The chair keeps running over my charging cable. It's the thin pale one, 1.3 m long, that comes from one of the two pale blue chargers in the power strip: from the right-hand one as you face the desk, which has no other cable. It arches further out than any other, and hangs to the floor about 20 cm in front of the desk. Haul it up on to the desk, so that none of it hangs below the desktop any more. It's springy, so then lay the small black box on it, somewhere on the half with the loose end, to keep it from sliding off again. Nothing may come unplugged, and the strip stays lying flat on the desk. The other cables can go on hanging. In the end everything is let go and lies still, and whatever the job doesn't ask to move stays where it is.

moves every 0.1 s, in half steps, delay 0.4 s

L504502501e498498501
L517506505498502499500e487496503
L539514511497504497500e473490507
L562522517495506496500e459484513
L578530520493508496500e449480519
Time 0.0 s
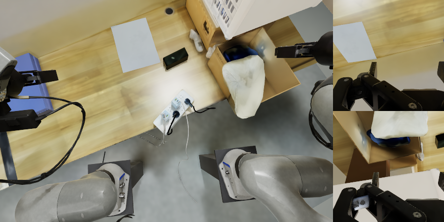C578 R589614317495587550401500489088e587573165 L408616298493588547401498489088e436572150

L593534518491508495500e441476527
L608538514491508495500e433474533
L623542505489510495500e430474541
L635550494488512497500e430472549
L643552480488514499500e433470560
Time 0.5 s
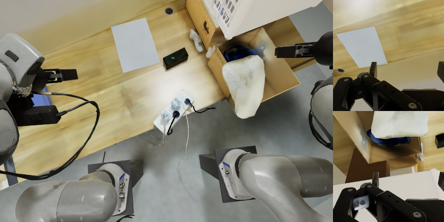C578 R589614317495587550401500489088e587573165 L422621301499590543400501495088e428569153

L649554465489514501500e437470568
L652556447487514501500e444470576
L649560429489514503500e454470583
L643562411490514506500e466472586
L633562394492514506500e476474585
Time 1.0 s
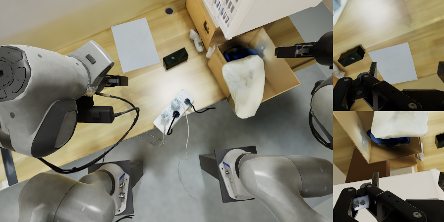C578 R589614317495587550401500489088e587573165 L456634298506594533400504506088e411562165

L621562380494514507500e488474586
L605562369496516507500e500476583
L589560359497516510500e511478580
L570558355498514508500e521480572
L551556354500514508500e528482562
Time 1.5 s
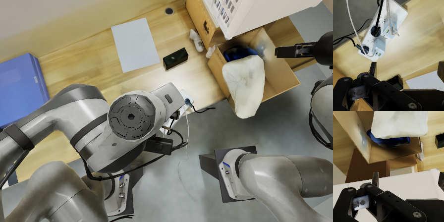C578 R589614317495587550401500489088e587573165 L493649275506597522402501520088e402555186

L534554356502516507500e533484553
L517550364504514507500e538486544
L506546375505512505500e538488536
L494542386505512505500e538490527
L487538399503512503500e534492520
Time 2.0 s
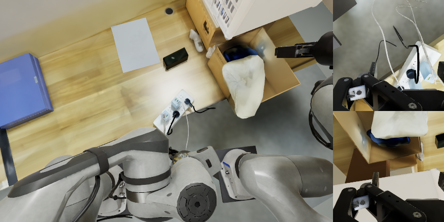C578 R589614317495587550401500489088e587573165 L512665238501598520406494534088e405550204

L483532412504510501500e529494514
L481528428504508501500e524496509
L482522445504508501500e524496505
L486516461504506501500e518496501
L493508479e510498501
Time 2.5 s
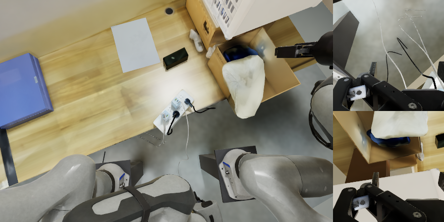C578 R589614317495587550401500489088e587573165 L512676207499597523412488545088e414547212

L498504493e504500499
hold
hold
hold
hold
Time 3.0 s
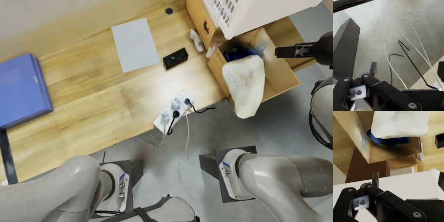C578 R589614317495587550401500489088e587573165 L508680196499597526414486549088e419546213

L502502499e504500499
L505506491498498501500e518498497
L509514482497494503500e535496493
L514522471494492507500e555494488
L518530464494490507500e571496485
L522536458493486509500e581498479
L524546457495484509500e591504471
L528556452495482509500e602512462
L530568452497480510500e609522454
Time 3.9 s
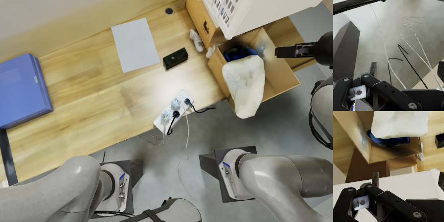C578 R589614317495587550401500489088e587573165 L510683192496597524412485546088e427546211

L529578456499480510500e611532444
L530590461504478509500e611546436
L529602464508476508500e608560424
L525614470510476507500e604574419
L526622480512476503500e593586414
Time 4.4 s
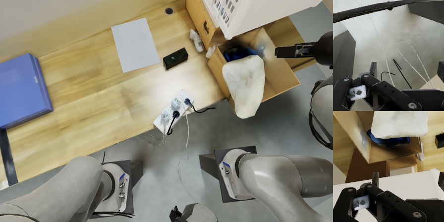C578 R589614317495587550401500489088e587573165 L517698181485597519408479532088e452549201

L521628491515478500500e581598412
L516632502519480499500e567610411
L513636512521480498500e554620411
L514636523522482494500e538628415
L511632534522486489500e524630422
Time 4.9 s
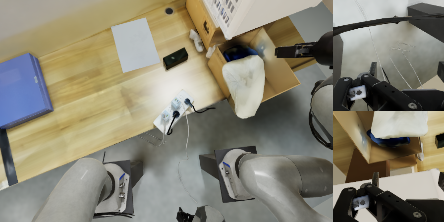C578 R589614317495587550401500489088e587573165 L523727175475594522404472509088e478568182

L507624541522488489500e509630432
L505616547522490488500e498628439
L509608550522494488500e489626449
L509598550520496487500e482618460
L507586550518498486500e478608469
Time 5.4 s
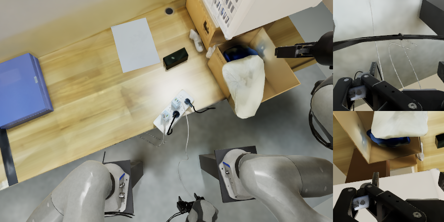C578 R589614317495587550401500489088e587573165 L524762181474590536403477488088e490599162

L507574548516500486500e475596478
L507560543514500487500e473584484
L508548538511500489500e476570489
L508536529508502492500e479556494
L507526521506502493500e484540498
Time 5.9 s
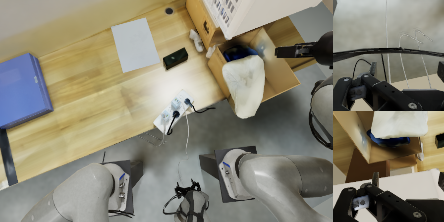C578 R589614317495587550401500489088e587573165 L525789196482584551402490481088e487629152

L506514510e490522497
L506502502e494506498
L505496497
L502496499
hold
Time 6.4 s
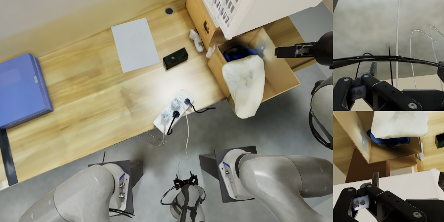C578 R589614317495587550401500489088e587573165 L525800204488581558402499481088e483645150

hold
hold
hold
hold
hold
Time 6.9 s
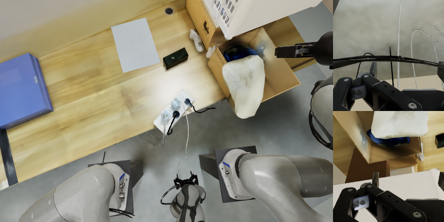C578 R589614317495587550401500489088e587573165 L526800204489581558402500481088e482646150

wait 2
L498518516500500500490
L495534534500500500490
L495554548500500500480
L497558547498500499488e529546545
L497552541498500499478e528540547
L499544535498498499488
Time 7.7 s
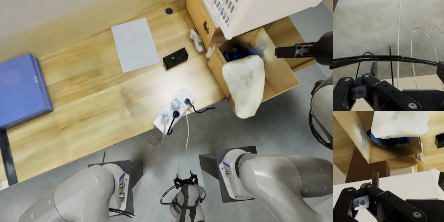C578 R589614317495587550401500489088e587573165 L525801206489580558402500481082e483647150

L499534527500498500489
L497530518500500500488
L498524516500502500490
L501520519500500500492
L502520515
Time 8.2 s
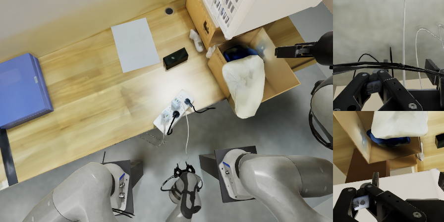C578 R589614317495587550401500489088e587573165 L524813218488581558402500480055e487657159

L502514507
L499512502498500499496
L497512503501502498495
L498514508
L499516510
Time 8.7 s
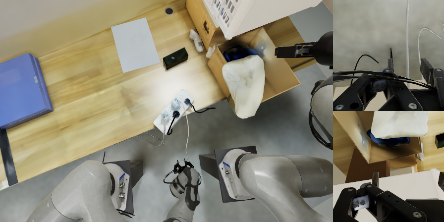C578 R589614317495587550401500489088e587573165 L524818223488580558402499481044e491660166

L500510506
L500506500498498499461
L499502496500500500461
L499502496500500500463
L499502498500500500473
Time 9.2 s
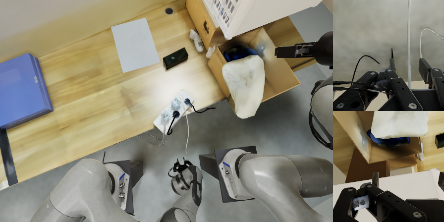C578 R589614317495587550401500489088e587573165 L523820225489580558402500481040e495660172

L501502498500500500482
L500502500500500500492
hold
hold
hold
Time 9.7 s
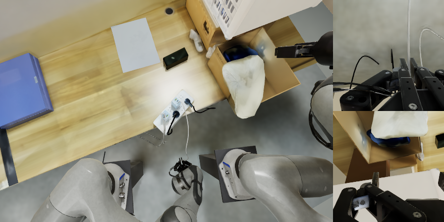C578 R589614317495587550401500489088e587573165 L523820225489580558402500481006e496660174

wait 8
L499476498496502501497
L495450495494506500497
L492412492492510500497
L490394491492510500497
L485382487492508498497
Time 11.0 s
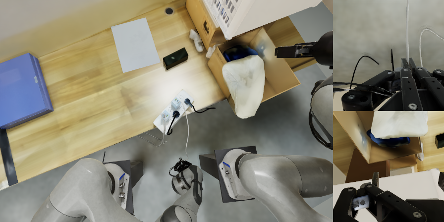C578 R589614317495587550401500489088e587573165 L523820224489581558402500481004e496658173

L484378489492508498497e488392453
L486378492492506498497e484390460
L484378489494502498497
L485380487
L486378490496502499497
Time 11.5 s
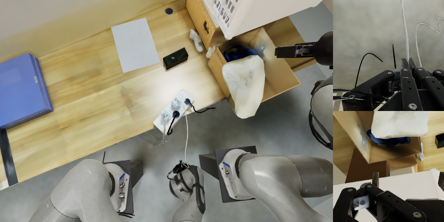C578 R589614317495587550401500489088e587573165 L521798222493585552401499488004e498638166

L484380491498498499497
L480380490498494499497
L483378487500486500497
L485378487500480500497
L482380489500474500497
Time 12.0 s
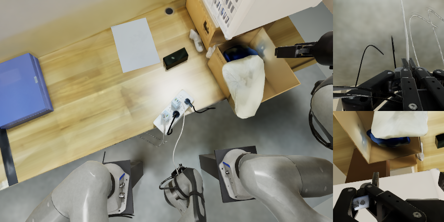C578 R589614317495587550401500489088e587573165 L518768218495587548401500490004e493608162

L480382488498472499497
L477382487498472501497
L477382485499474502497
L477382485499476502497
L477384487500480500497
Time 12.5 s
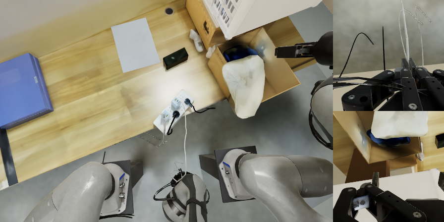C578 R589614317495587550401500489088e587573165 L515738215488588546404501473004e481577172

L467386499500484500497
L462388510500488500497
L452394524499492502497
L447400533499492502497
L441410546501492502497e372506609
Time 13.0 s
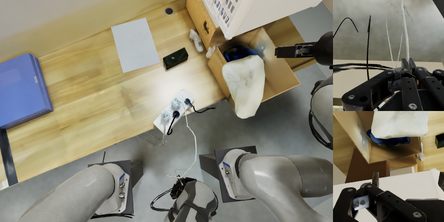C578 R589614317495587550401500489088e587573165 L511707212478588542412500452004e459553194

L440414550502494501497e363516574
L439422554502496501497
L440428550
L451442551498498501497
L458452546e407532505
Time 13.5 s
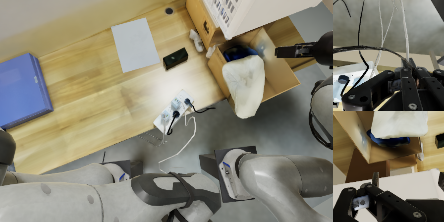C578 R589614317495587550401500489088e587573165 L500681221473588540417500445004e431549231

L463460542499500502497e423526487
L463462542
L463464542
L469464545
L470472550
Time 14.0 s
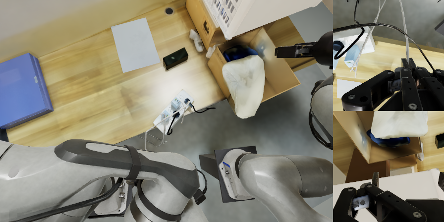C578 R589614317495587550401500489088e587573165 L488664235472587540419500442004e402558242

L473476553500504500497
L474480555498508499497
L474482555498510499497
L473488559496510499497
L475488559498512499497
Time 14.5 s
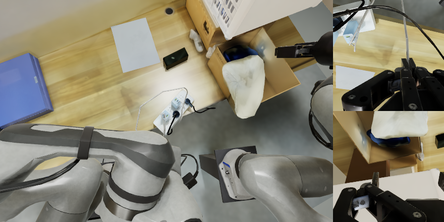C578 R589614317495587550401500489088e587573165 L480654249472587540419501441004e384567240

L476490558498514499497
L478490558498516499497
L479490559496518499497
L479490559496518499497
L481486559496518499497
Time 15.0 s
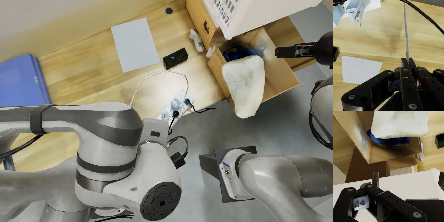C578 R589614317495587550401500489088e587573165 L473648265476587542415501448004e371579238

L484484558496520499497
L486478556496522501497
L489474555494524500497
L495462548491528504497
L498452545488530505497e502502509
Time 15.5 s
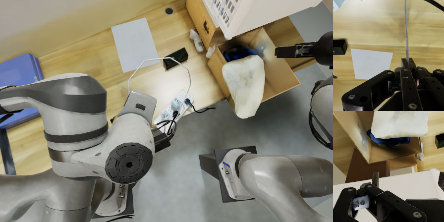C578 R589614317495587550401500489088e587573165 L468643282483588544408502460004e362591234

L502440538484532506497e512488518
L505438533478532506497
L506438529473532507497
L509440525471532506497
L511442520471530506497
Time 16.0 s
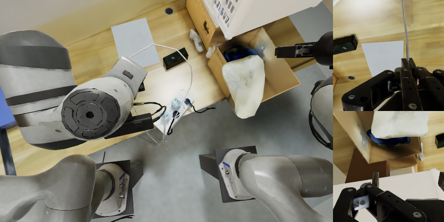C578 R589614317495587550401500489088e587573165 L464632296490591541402498482004e360596235

L508442517471530506497e543456533
L509444513471530508497e548450530
L509444513471530508497
L512444510471530508497
L514446510469528506497
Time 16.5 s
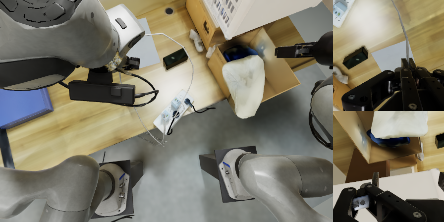C578 R589614317495587550401500489088e587573165 L464616304494597523401492510004e367589244

L514446510471528508497
L512442508471528508497
L513442506471528508497
L513442506469528508497e593454524
L513444506471526508497e598458521
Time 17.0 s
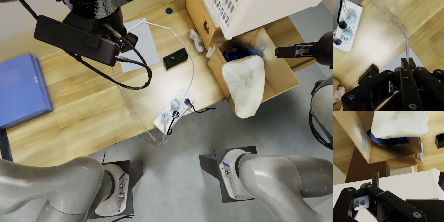C578 R589614317495587550401500489088e587573165 L465601308490600500407491537004e381578252

L515444504473526509497
L515454500478522506497
L514466502480516505497
L508484500487510501497
L506494500496504499497
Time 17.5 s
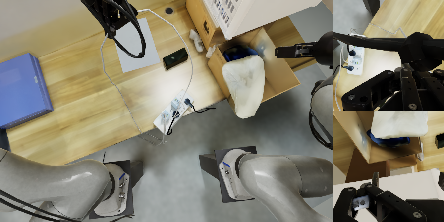C578 R589614317495587550401500489088e587573165 L466586310480596480419496559004e401568258

L505502497
L503504497
L505504495
L507504496
L504502499
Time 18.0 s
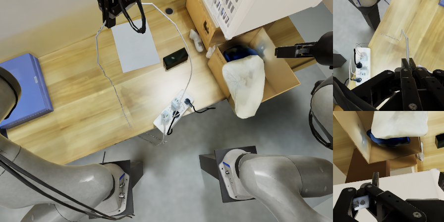C578 R589614317495587550401500489088e587573165 L468580311475593472425500566004e414566262

hold
hold
hold
hold
hold
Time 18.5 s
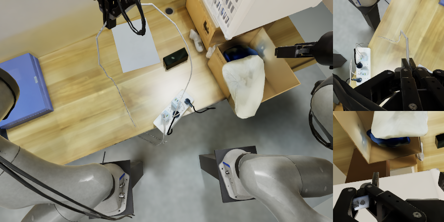C578 R589614317495587550401500489088e587573165 L468580311475593472425500566004e414566262

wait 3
L488508520497506503497
L476518541495512505497
L469524558493516509497
L469524558494516507497
L468524555496516507497e523500506
L466528555496516507497e518498503
L464530554496516507497
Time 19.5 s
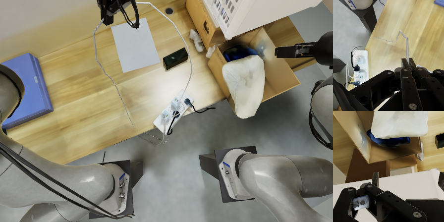C578 R589614317495587550401500489088e587573165 L465583316472591471429501571004e416567263

L466532553496516507497
L469538552496516507497
L467540551496516507497
L468540547498516506497
L469542545498514506497e493506504
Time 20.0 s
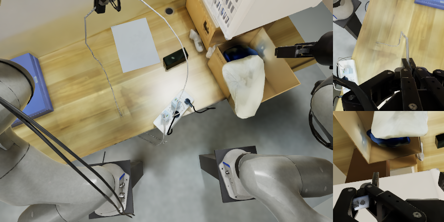C578 R589614317495587550401500489088e587573165 L457591330462588471441501581004e420569267

L467548543499514504497e485504502
L466550540499514504497
L467550535501514504497
L469554535501514504497
L470558531499512504497
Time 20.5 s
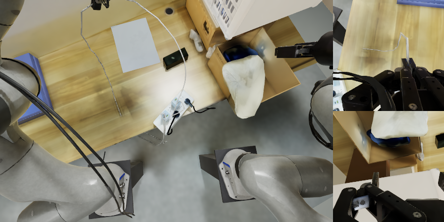C578 R589614317495587550401500489088e587573165 L449602342454585474452501588004e420573271

L469558529499512504497
L472560527501512504497
L472560527501512504497
L473560524501510502497
L473560524499510502497e478506498
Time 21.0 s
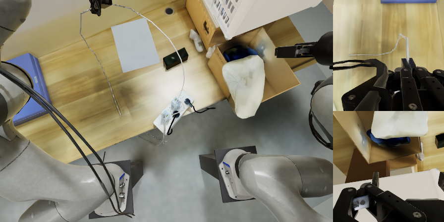C578 R589614317495587550401500489088e587573165 L442616351449583478462502593004e414576272

L474562520499510502497e478504496
L476560518501508502497
L479562515501508502497
L476566518501508502497
L479568517499508502497
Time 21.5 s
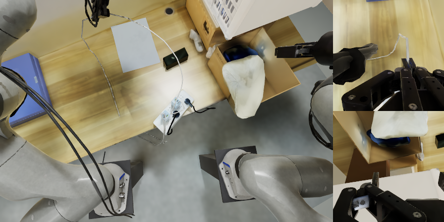C578 R589614317495587550401500489088e587573165 L435632357446582482471502596004e408581274

L482564514499506502497
L482564512501506502497
L482566512502506501497
L480568511
L480566511502504501497e489512501
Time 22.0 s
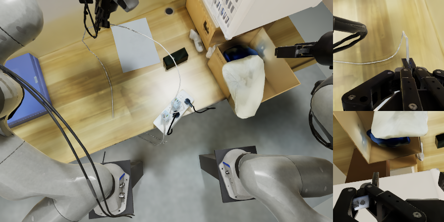C578 R589614317495587550401500489088e587573165 L430649361443581485477502597004e403585275

L485566510e495510503
L487564509501506502497
L487564511
L487568511500506500497
L487570509
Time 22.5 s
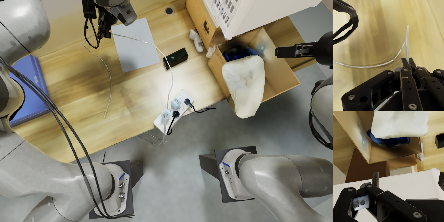C578 R589614317495587550401500489088e587573165 L425666364442581487481501598004e399591276

L487566509
L488566507501504502497
L490568507
L493566504
L493556504
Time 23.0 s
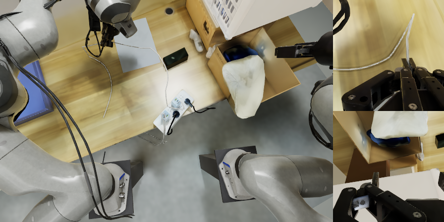C578 R589614317495587550401500489088e587573165 L422684366441580489484502599004e398597278

L493540504e501510504
L497530503e501506502
L499524502
L498524501
L497524503
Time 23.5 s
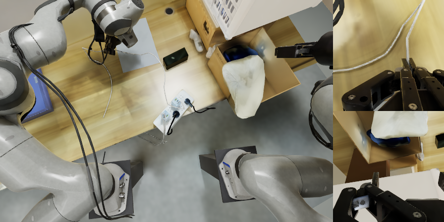C578 R589614317495587550401500489088e587573165 L420700366440580490486501599004e397604281

L498516501
L499512502
L499512502
L498516501
L500516500501502498497
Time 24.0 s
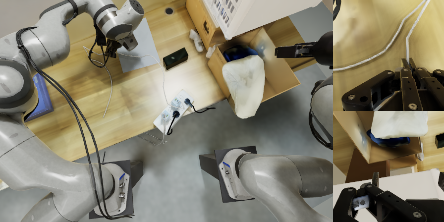C578 R589614317495587550401500489088e587573165 L419706366440580490486501599004e397606282

L499510502
hold
Le492510498
Le492510498
hold
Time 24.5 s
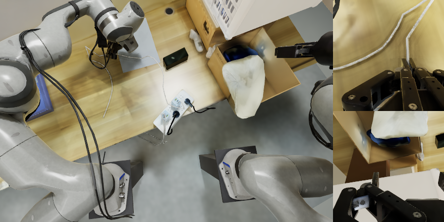C578 R589614317495587550401500489088e587573165 L419709367441580491486501599004e397608282

hold
hold
hold
hold
hold
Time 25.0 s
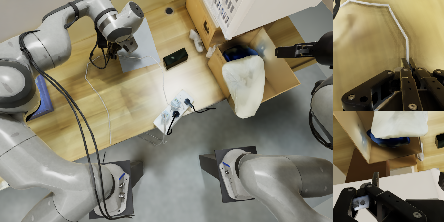C578 R589614317495587550401500489088e587573165 L419710367441580491486501599004e396609282

hold
hold
hold
hold
hold
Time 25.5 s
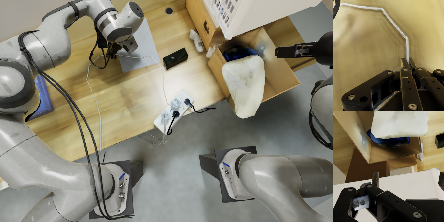C578 R589614317495587550401500489088e587573165 L419710367441580491487501599004e396609282

hold
hold
hold
hold
hold
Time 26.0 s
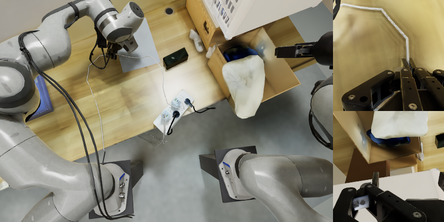C578 R589614317495587550401500489088e587573165 L419710367441580491487501599004e396609282

hold
hold
hold
hold
hold
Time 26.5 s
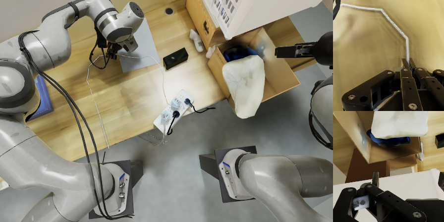C578 R589614317495587550401500489088e587573165 L419710367441580491487501599004e396609282

hold
hold
hold
hold
hold
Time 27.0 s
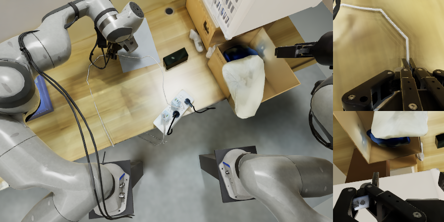C578 R589614317495587550401500489088e587573165 L419710367441580491487501599004e396609282

hold
hold
hold
hold
hold
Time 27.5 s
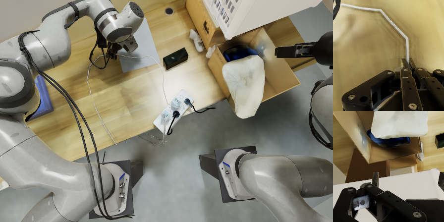C578 R589614317495587550401500489088e587573165 L419710367441580491487501599004e396609282

hold
hold
L503498511502514501497
L506498524502530501497
L506498529502536501497
L501498525500534500497
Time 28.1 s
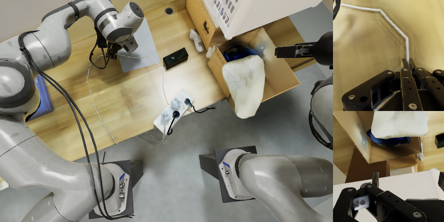C578 R589614317495587550401500489088e587573165 L419710367441580491487501599004e396609282

L500500516500520500497
L501500513502518501497
L504500516502520501497
L504498516502520501497
L497500510500514500497
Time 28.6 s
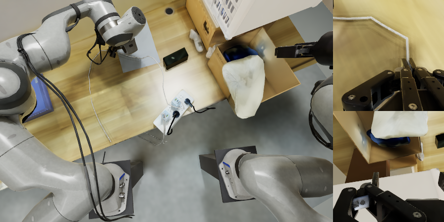C578 R589614317495587550401500489088e587573165 L420709373440580506511501599004e395608281

L499500510500514500497
L503500511500516500497
L503498513500518500497
L500500508500512500497
hold
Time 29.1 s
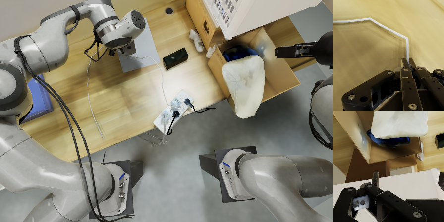C578 R589614317495587550401500489088e587573165 L421709376442580515525500597004e393607280

hold
hold
hold
L500500500500500500539
L500500500500500500539
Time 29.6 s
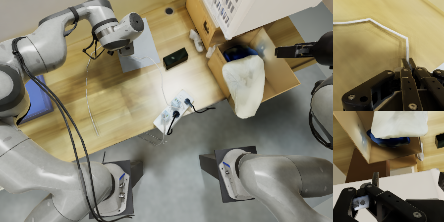C578 R589614317495587550401500489088e587573165 L421709379444580520534500594004e392606279

L501500498500500500538
L501500498500500500528
L501500498500500500519
L500500500500500500511
hold
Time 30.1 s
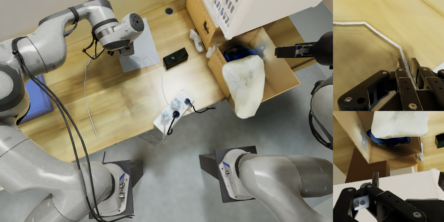C578 R589614317495587550401500489088e587573165 L421709379444580521534500594019e392606279

hold
hold
hold
hold
hold
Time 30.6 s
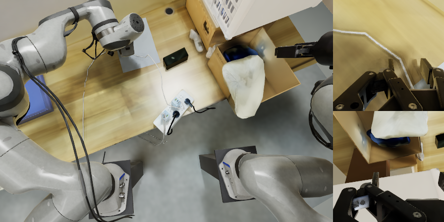C578 R589614317495587550401500489088e587573165 L421709378444580521535500594043e392605279

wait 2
L502474499499496496506
L502446499496492491506
L510410494494486484516
L515398490493484481511
L527406487492482477518e503458482
L532414488492480475510e508462488
L543424489494478476513
L549432487496478478505
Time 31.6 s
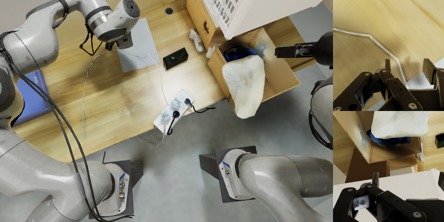C578 R589614317495587550401500489088e587573165 L423697378449585515527499596056e391601277

L552446485497478481507
L551452489499478481500
L553458488499480481507
L556460487499482481500
L560466488499482481507
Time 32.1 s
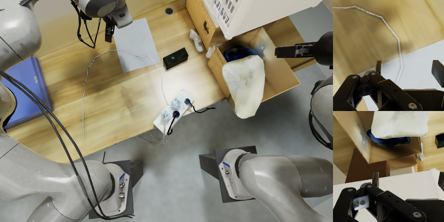C578 R589614317495587550401500489088e587573165 L433677375465594504510500599074e392593274

L560472488499480481500
L564482487500480484506e508494500
L564490485502482484500e504492499
L567496483502484484500
L564500480502486484500
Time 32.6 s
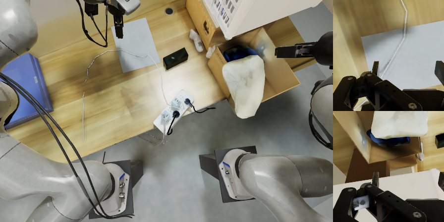C578 R589614317495587550401500489088e587573165 L449665372483599499490499599083e394592274

L564504480502486484500
L566504479504486487500
L566504479504486487500
L564506480504486487500
L564510480503488488500
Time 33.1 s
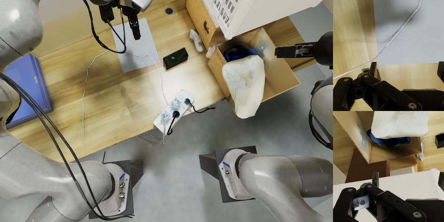C578 R589614317495587550401500489088e587573165 L467663368498600499474500597088e395591274

L564514480505490489500e504496501
L564514480505490491500e508494502
L557516483505490491500
L534510489504494495500
L527512493503496497500
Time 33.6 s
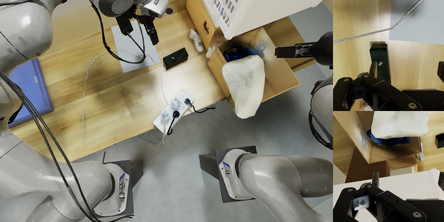C578 R589614317495587550401500489088e587573165 L485665363509600503463501593088e395593275

L525512492503496497500
L532514490504496495500
L525512492503496497500
L509504498
L508502500
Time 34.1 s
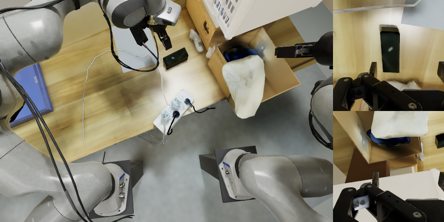C578 R589614317495587550401500489088e587573165 L496668359515599506457501590088e397592276

L511504499502498499500
L515508498
L511508497
L511506499502498499500
L511504499
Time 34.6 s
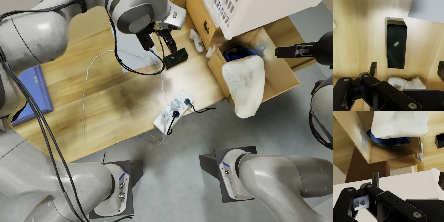C578 R589614317495587550401500489088e587573165 L501670358517598508454501589088e398593277

L507504498
hold
hold
hold
hold
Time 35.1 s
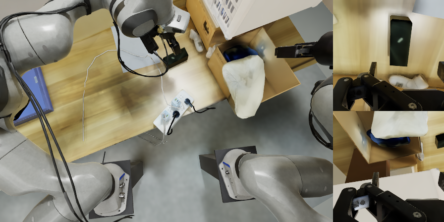C578 R589614317495587550401500489088e587573165 L504672357517598509453500588088e399593277

hold
hold
hold
hold
hold
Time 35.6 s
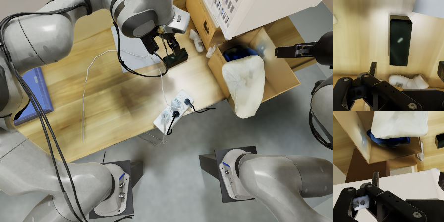C578 R589614317495587550401500489088e587573165 L504672357517598510453500588088e399594278

L507520504498500501500
L514540508496500505500
L521560512496500507500
L525562515496500507500
L517558515496500507500
L513560514496500505500
L513562512
L514562510499500502500
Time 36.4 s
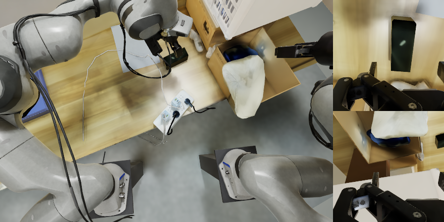C578 R589614317495587550401500489088e587573165 L507681358514599507453500588088e403597281

L509558511499500502495
L508548508499500502495
L508534508
L505528505502500501495e500530508
L503524505502500499495e494532507
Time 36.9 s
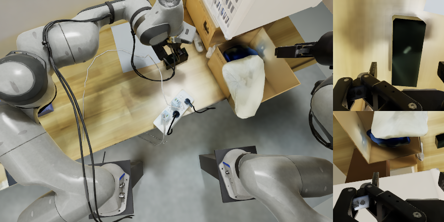C578 R589614317495587550401500489088e587573165 L510697360510599504453501588087e410605286

L501522502501500498495
L499516504
L501506504
L503510503
L503514503e501526504
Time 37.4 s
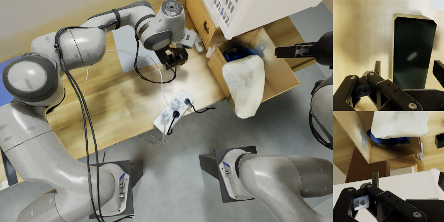C578 R589614317495587550401500489088e587573165 L512706360510599505453501589077e411611288

L503518505e498532506
L501516502
L499506504500500500460
L499496502499500502460
L499498502499500502460
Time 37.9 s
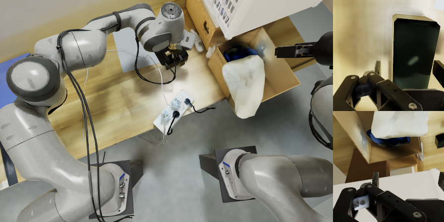C578 R589614317495587550401500489088e587573165 L512709361510599505454501589077e411614289

L502500501500500500460
L502500501500500500460
L502500501500500500460
L500500500500500500460
L500500500500500500460
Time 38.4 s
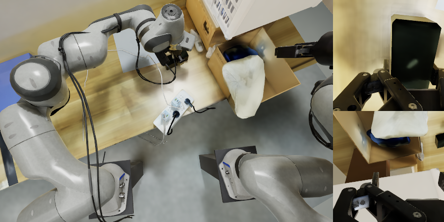C578 R589614317495587550401500489088e587573165 L512710361510599504453501588050e411617289

L500500500500500500460
hold
hold
hold
hold
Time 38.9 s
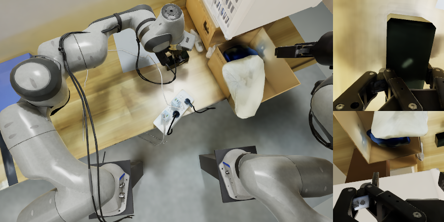C578 R589614317495587550401500489088e587573165 L512710361510599505453501588042e411616289

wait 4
L493476510
L487450523
L473420536
L466412538
L462428531
L463444527
L453458518
L444462513
L436466505
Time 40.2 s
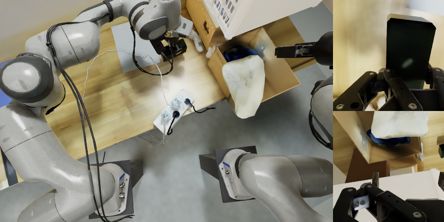C578 R589614317495587550401500489088e587573165 L506695368510599505453500588042e410611288

L436470499
L436476492
L435478488
L436486478
L437490472
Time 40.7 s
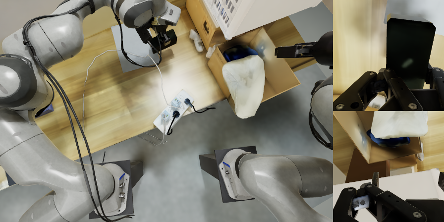C578 R589614317495587550401500489088e587573165 L493686372510599505453501588042e403607284

L439496466
L441496467502502501490
L439498464502504501490
L441498467
L441500467501504498490e455480452
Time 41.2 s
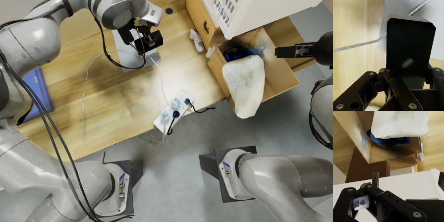C578 R589614317495587550401500489088e587573165 L477683368510599504453501588042e390604277

L441500467502506499490e458478451
L441500465
L442500463502504501490
L442502463500506500490
L443500465502506501490
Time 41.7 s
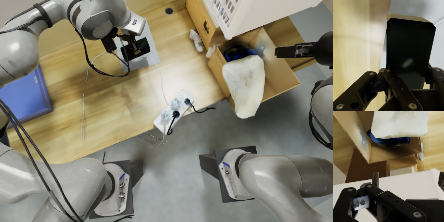C578 R589614317495587550401500489088e587573165 L461684360510599504456501590042e378601266

L443502465502506501490
L443502465e472484444
L443502465502504499490e474482443
L444502463502506501490
L444504462
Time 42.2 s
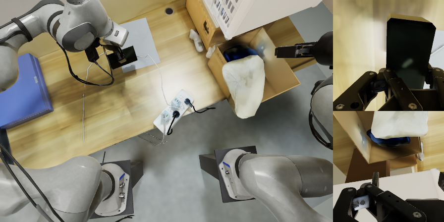C578 R589614317495587550401500489088e587573165 L446685350510599503460501592042e368598254

L446504464502504501490
L443502465502506499490
L444502463502506499490
L444504462e486490438
L446504462502504501490e492484440
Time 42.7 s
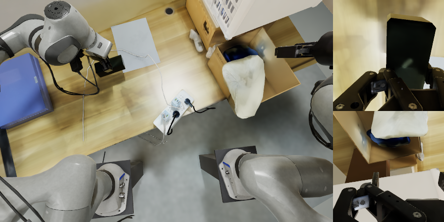C578 R589614317495587550401500489088e587573165 L431688341510599503464501593042e362596240

L449504461
L449504461502504501490
L449506459502506499490
L447506458
L449508461502504501490e500494442
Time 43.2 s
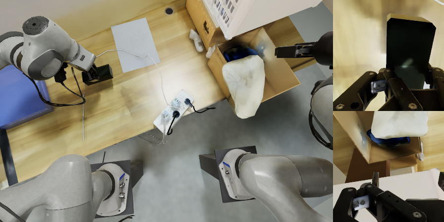C578 R589614317495587550401500489088e587573165 L416690331510599503468501595042e358595225

L451512461e504488447
L452518464501504502490
L452520464
L472512480
L481518486
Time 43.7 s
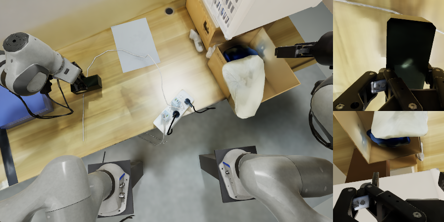C578 R589614317495587550401500489088e587573165 L403693320511599502471501596042e356595210

L484526491
L481526493
L487520496
L490516499e501498498
L492518500e501498502
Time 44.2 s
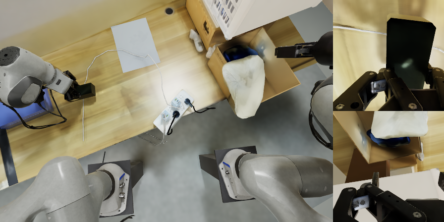C578 R589614317495587550401500489088e587573165 L394699312510599502473501596042e357594202

L494516500
L493508502
L495508503
L495510503
L495512503
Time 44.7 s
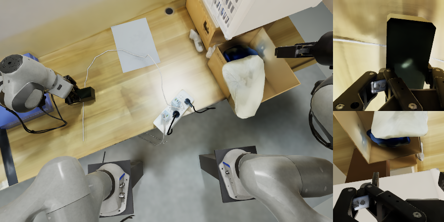C578 R589614317495587550401500489088e587573165 L392705310511599502473501596042e356595202

L497510503
L496504505
L498498506
L498496506
L498496506
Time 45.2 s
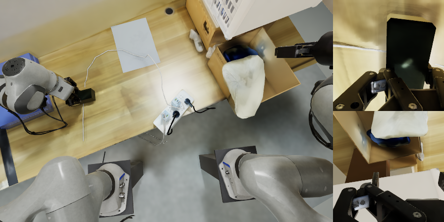C578 R589614317495587550401500489088e587573165 L391708310510599502473501596042e356596202

L499496504
L499496504
L499498504
hold
hold
hold
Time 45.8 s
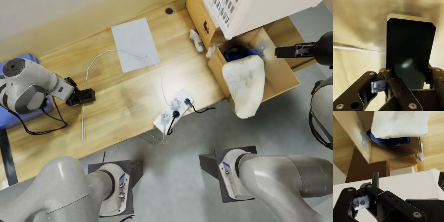C578 R589614317495587550401500489088e587573165 L390709310510599502473500596042e356597202

hold
L500500500500500500522
L500500500500500500522
L500500500500500500522
L501500498500500500515
L501502498500500500506
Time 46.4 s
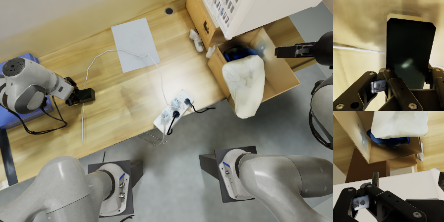C578 R589614317495587550401500489088e587573165 L390708310510599503473500596042e356597202

hold
hold
hold
hold
hold
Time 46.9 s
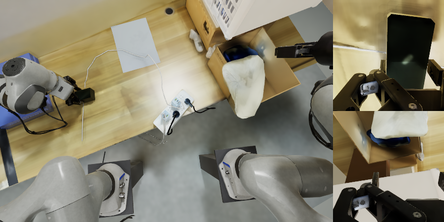C578 R589614317495587550401500489088e587573165 L390708310510599503473500596063e356597202

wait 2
L500480500500500500524
L500460500500500500524
L498426493500500500522
L495408488498500499513
L495396482e537444456
L496398478e539446457
L495402474
L495404474
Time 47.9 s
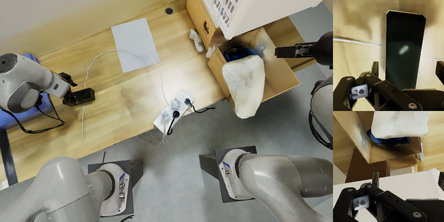C578 R589614317495587550401500489088e587573165 L390701311510599504472499596083e357595199

L494424476
L497442481
L501472490
L503490497e507490498
Le505492504
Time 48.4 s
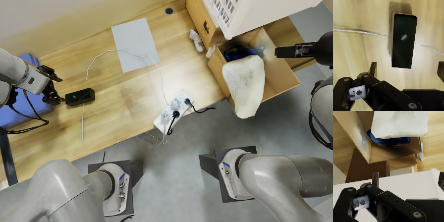C578 R589614317495587550401500489088e587573165 L388674305510599503472499596087e365585187

hold
hold
hold
hold
hold
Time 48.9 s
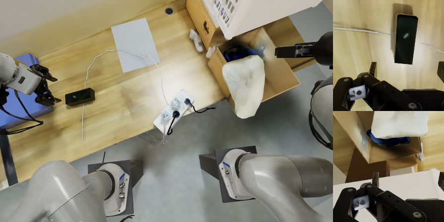C578 R589614317495587550401500489088e587573165 L388669304510599503472500596087e367584184

hold
hold
hold
hold
hold
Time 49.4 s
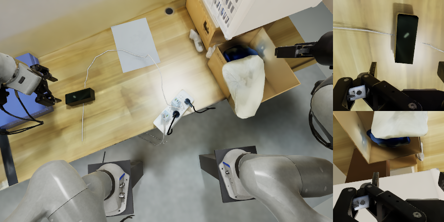C578 R589614317495587550401500489088e587573165 L388669303511599503472500596087e367583184

hold
hold
hold
hold
hold
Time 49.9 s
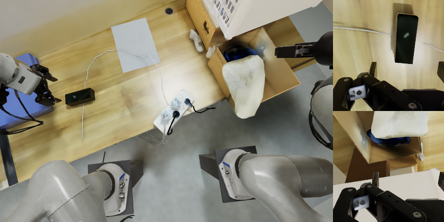C578 R589614317495587550401500489088e587573165 L388669303510599503472500596087e367583184

done
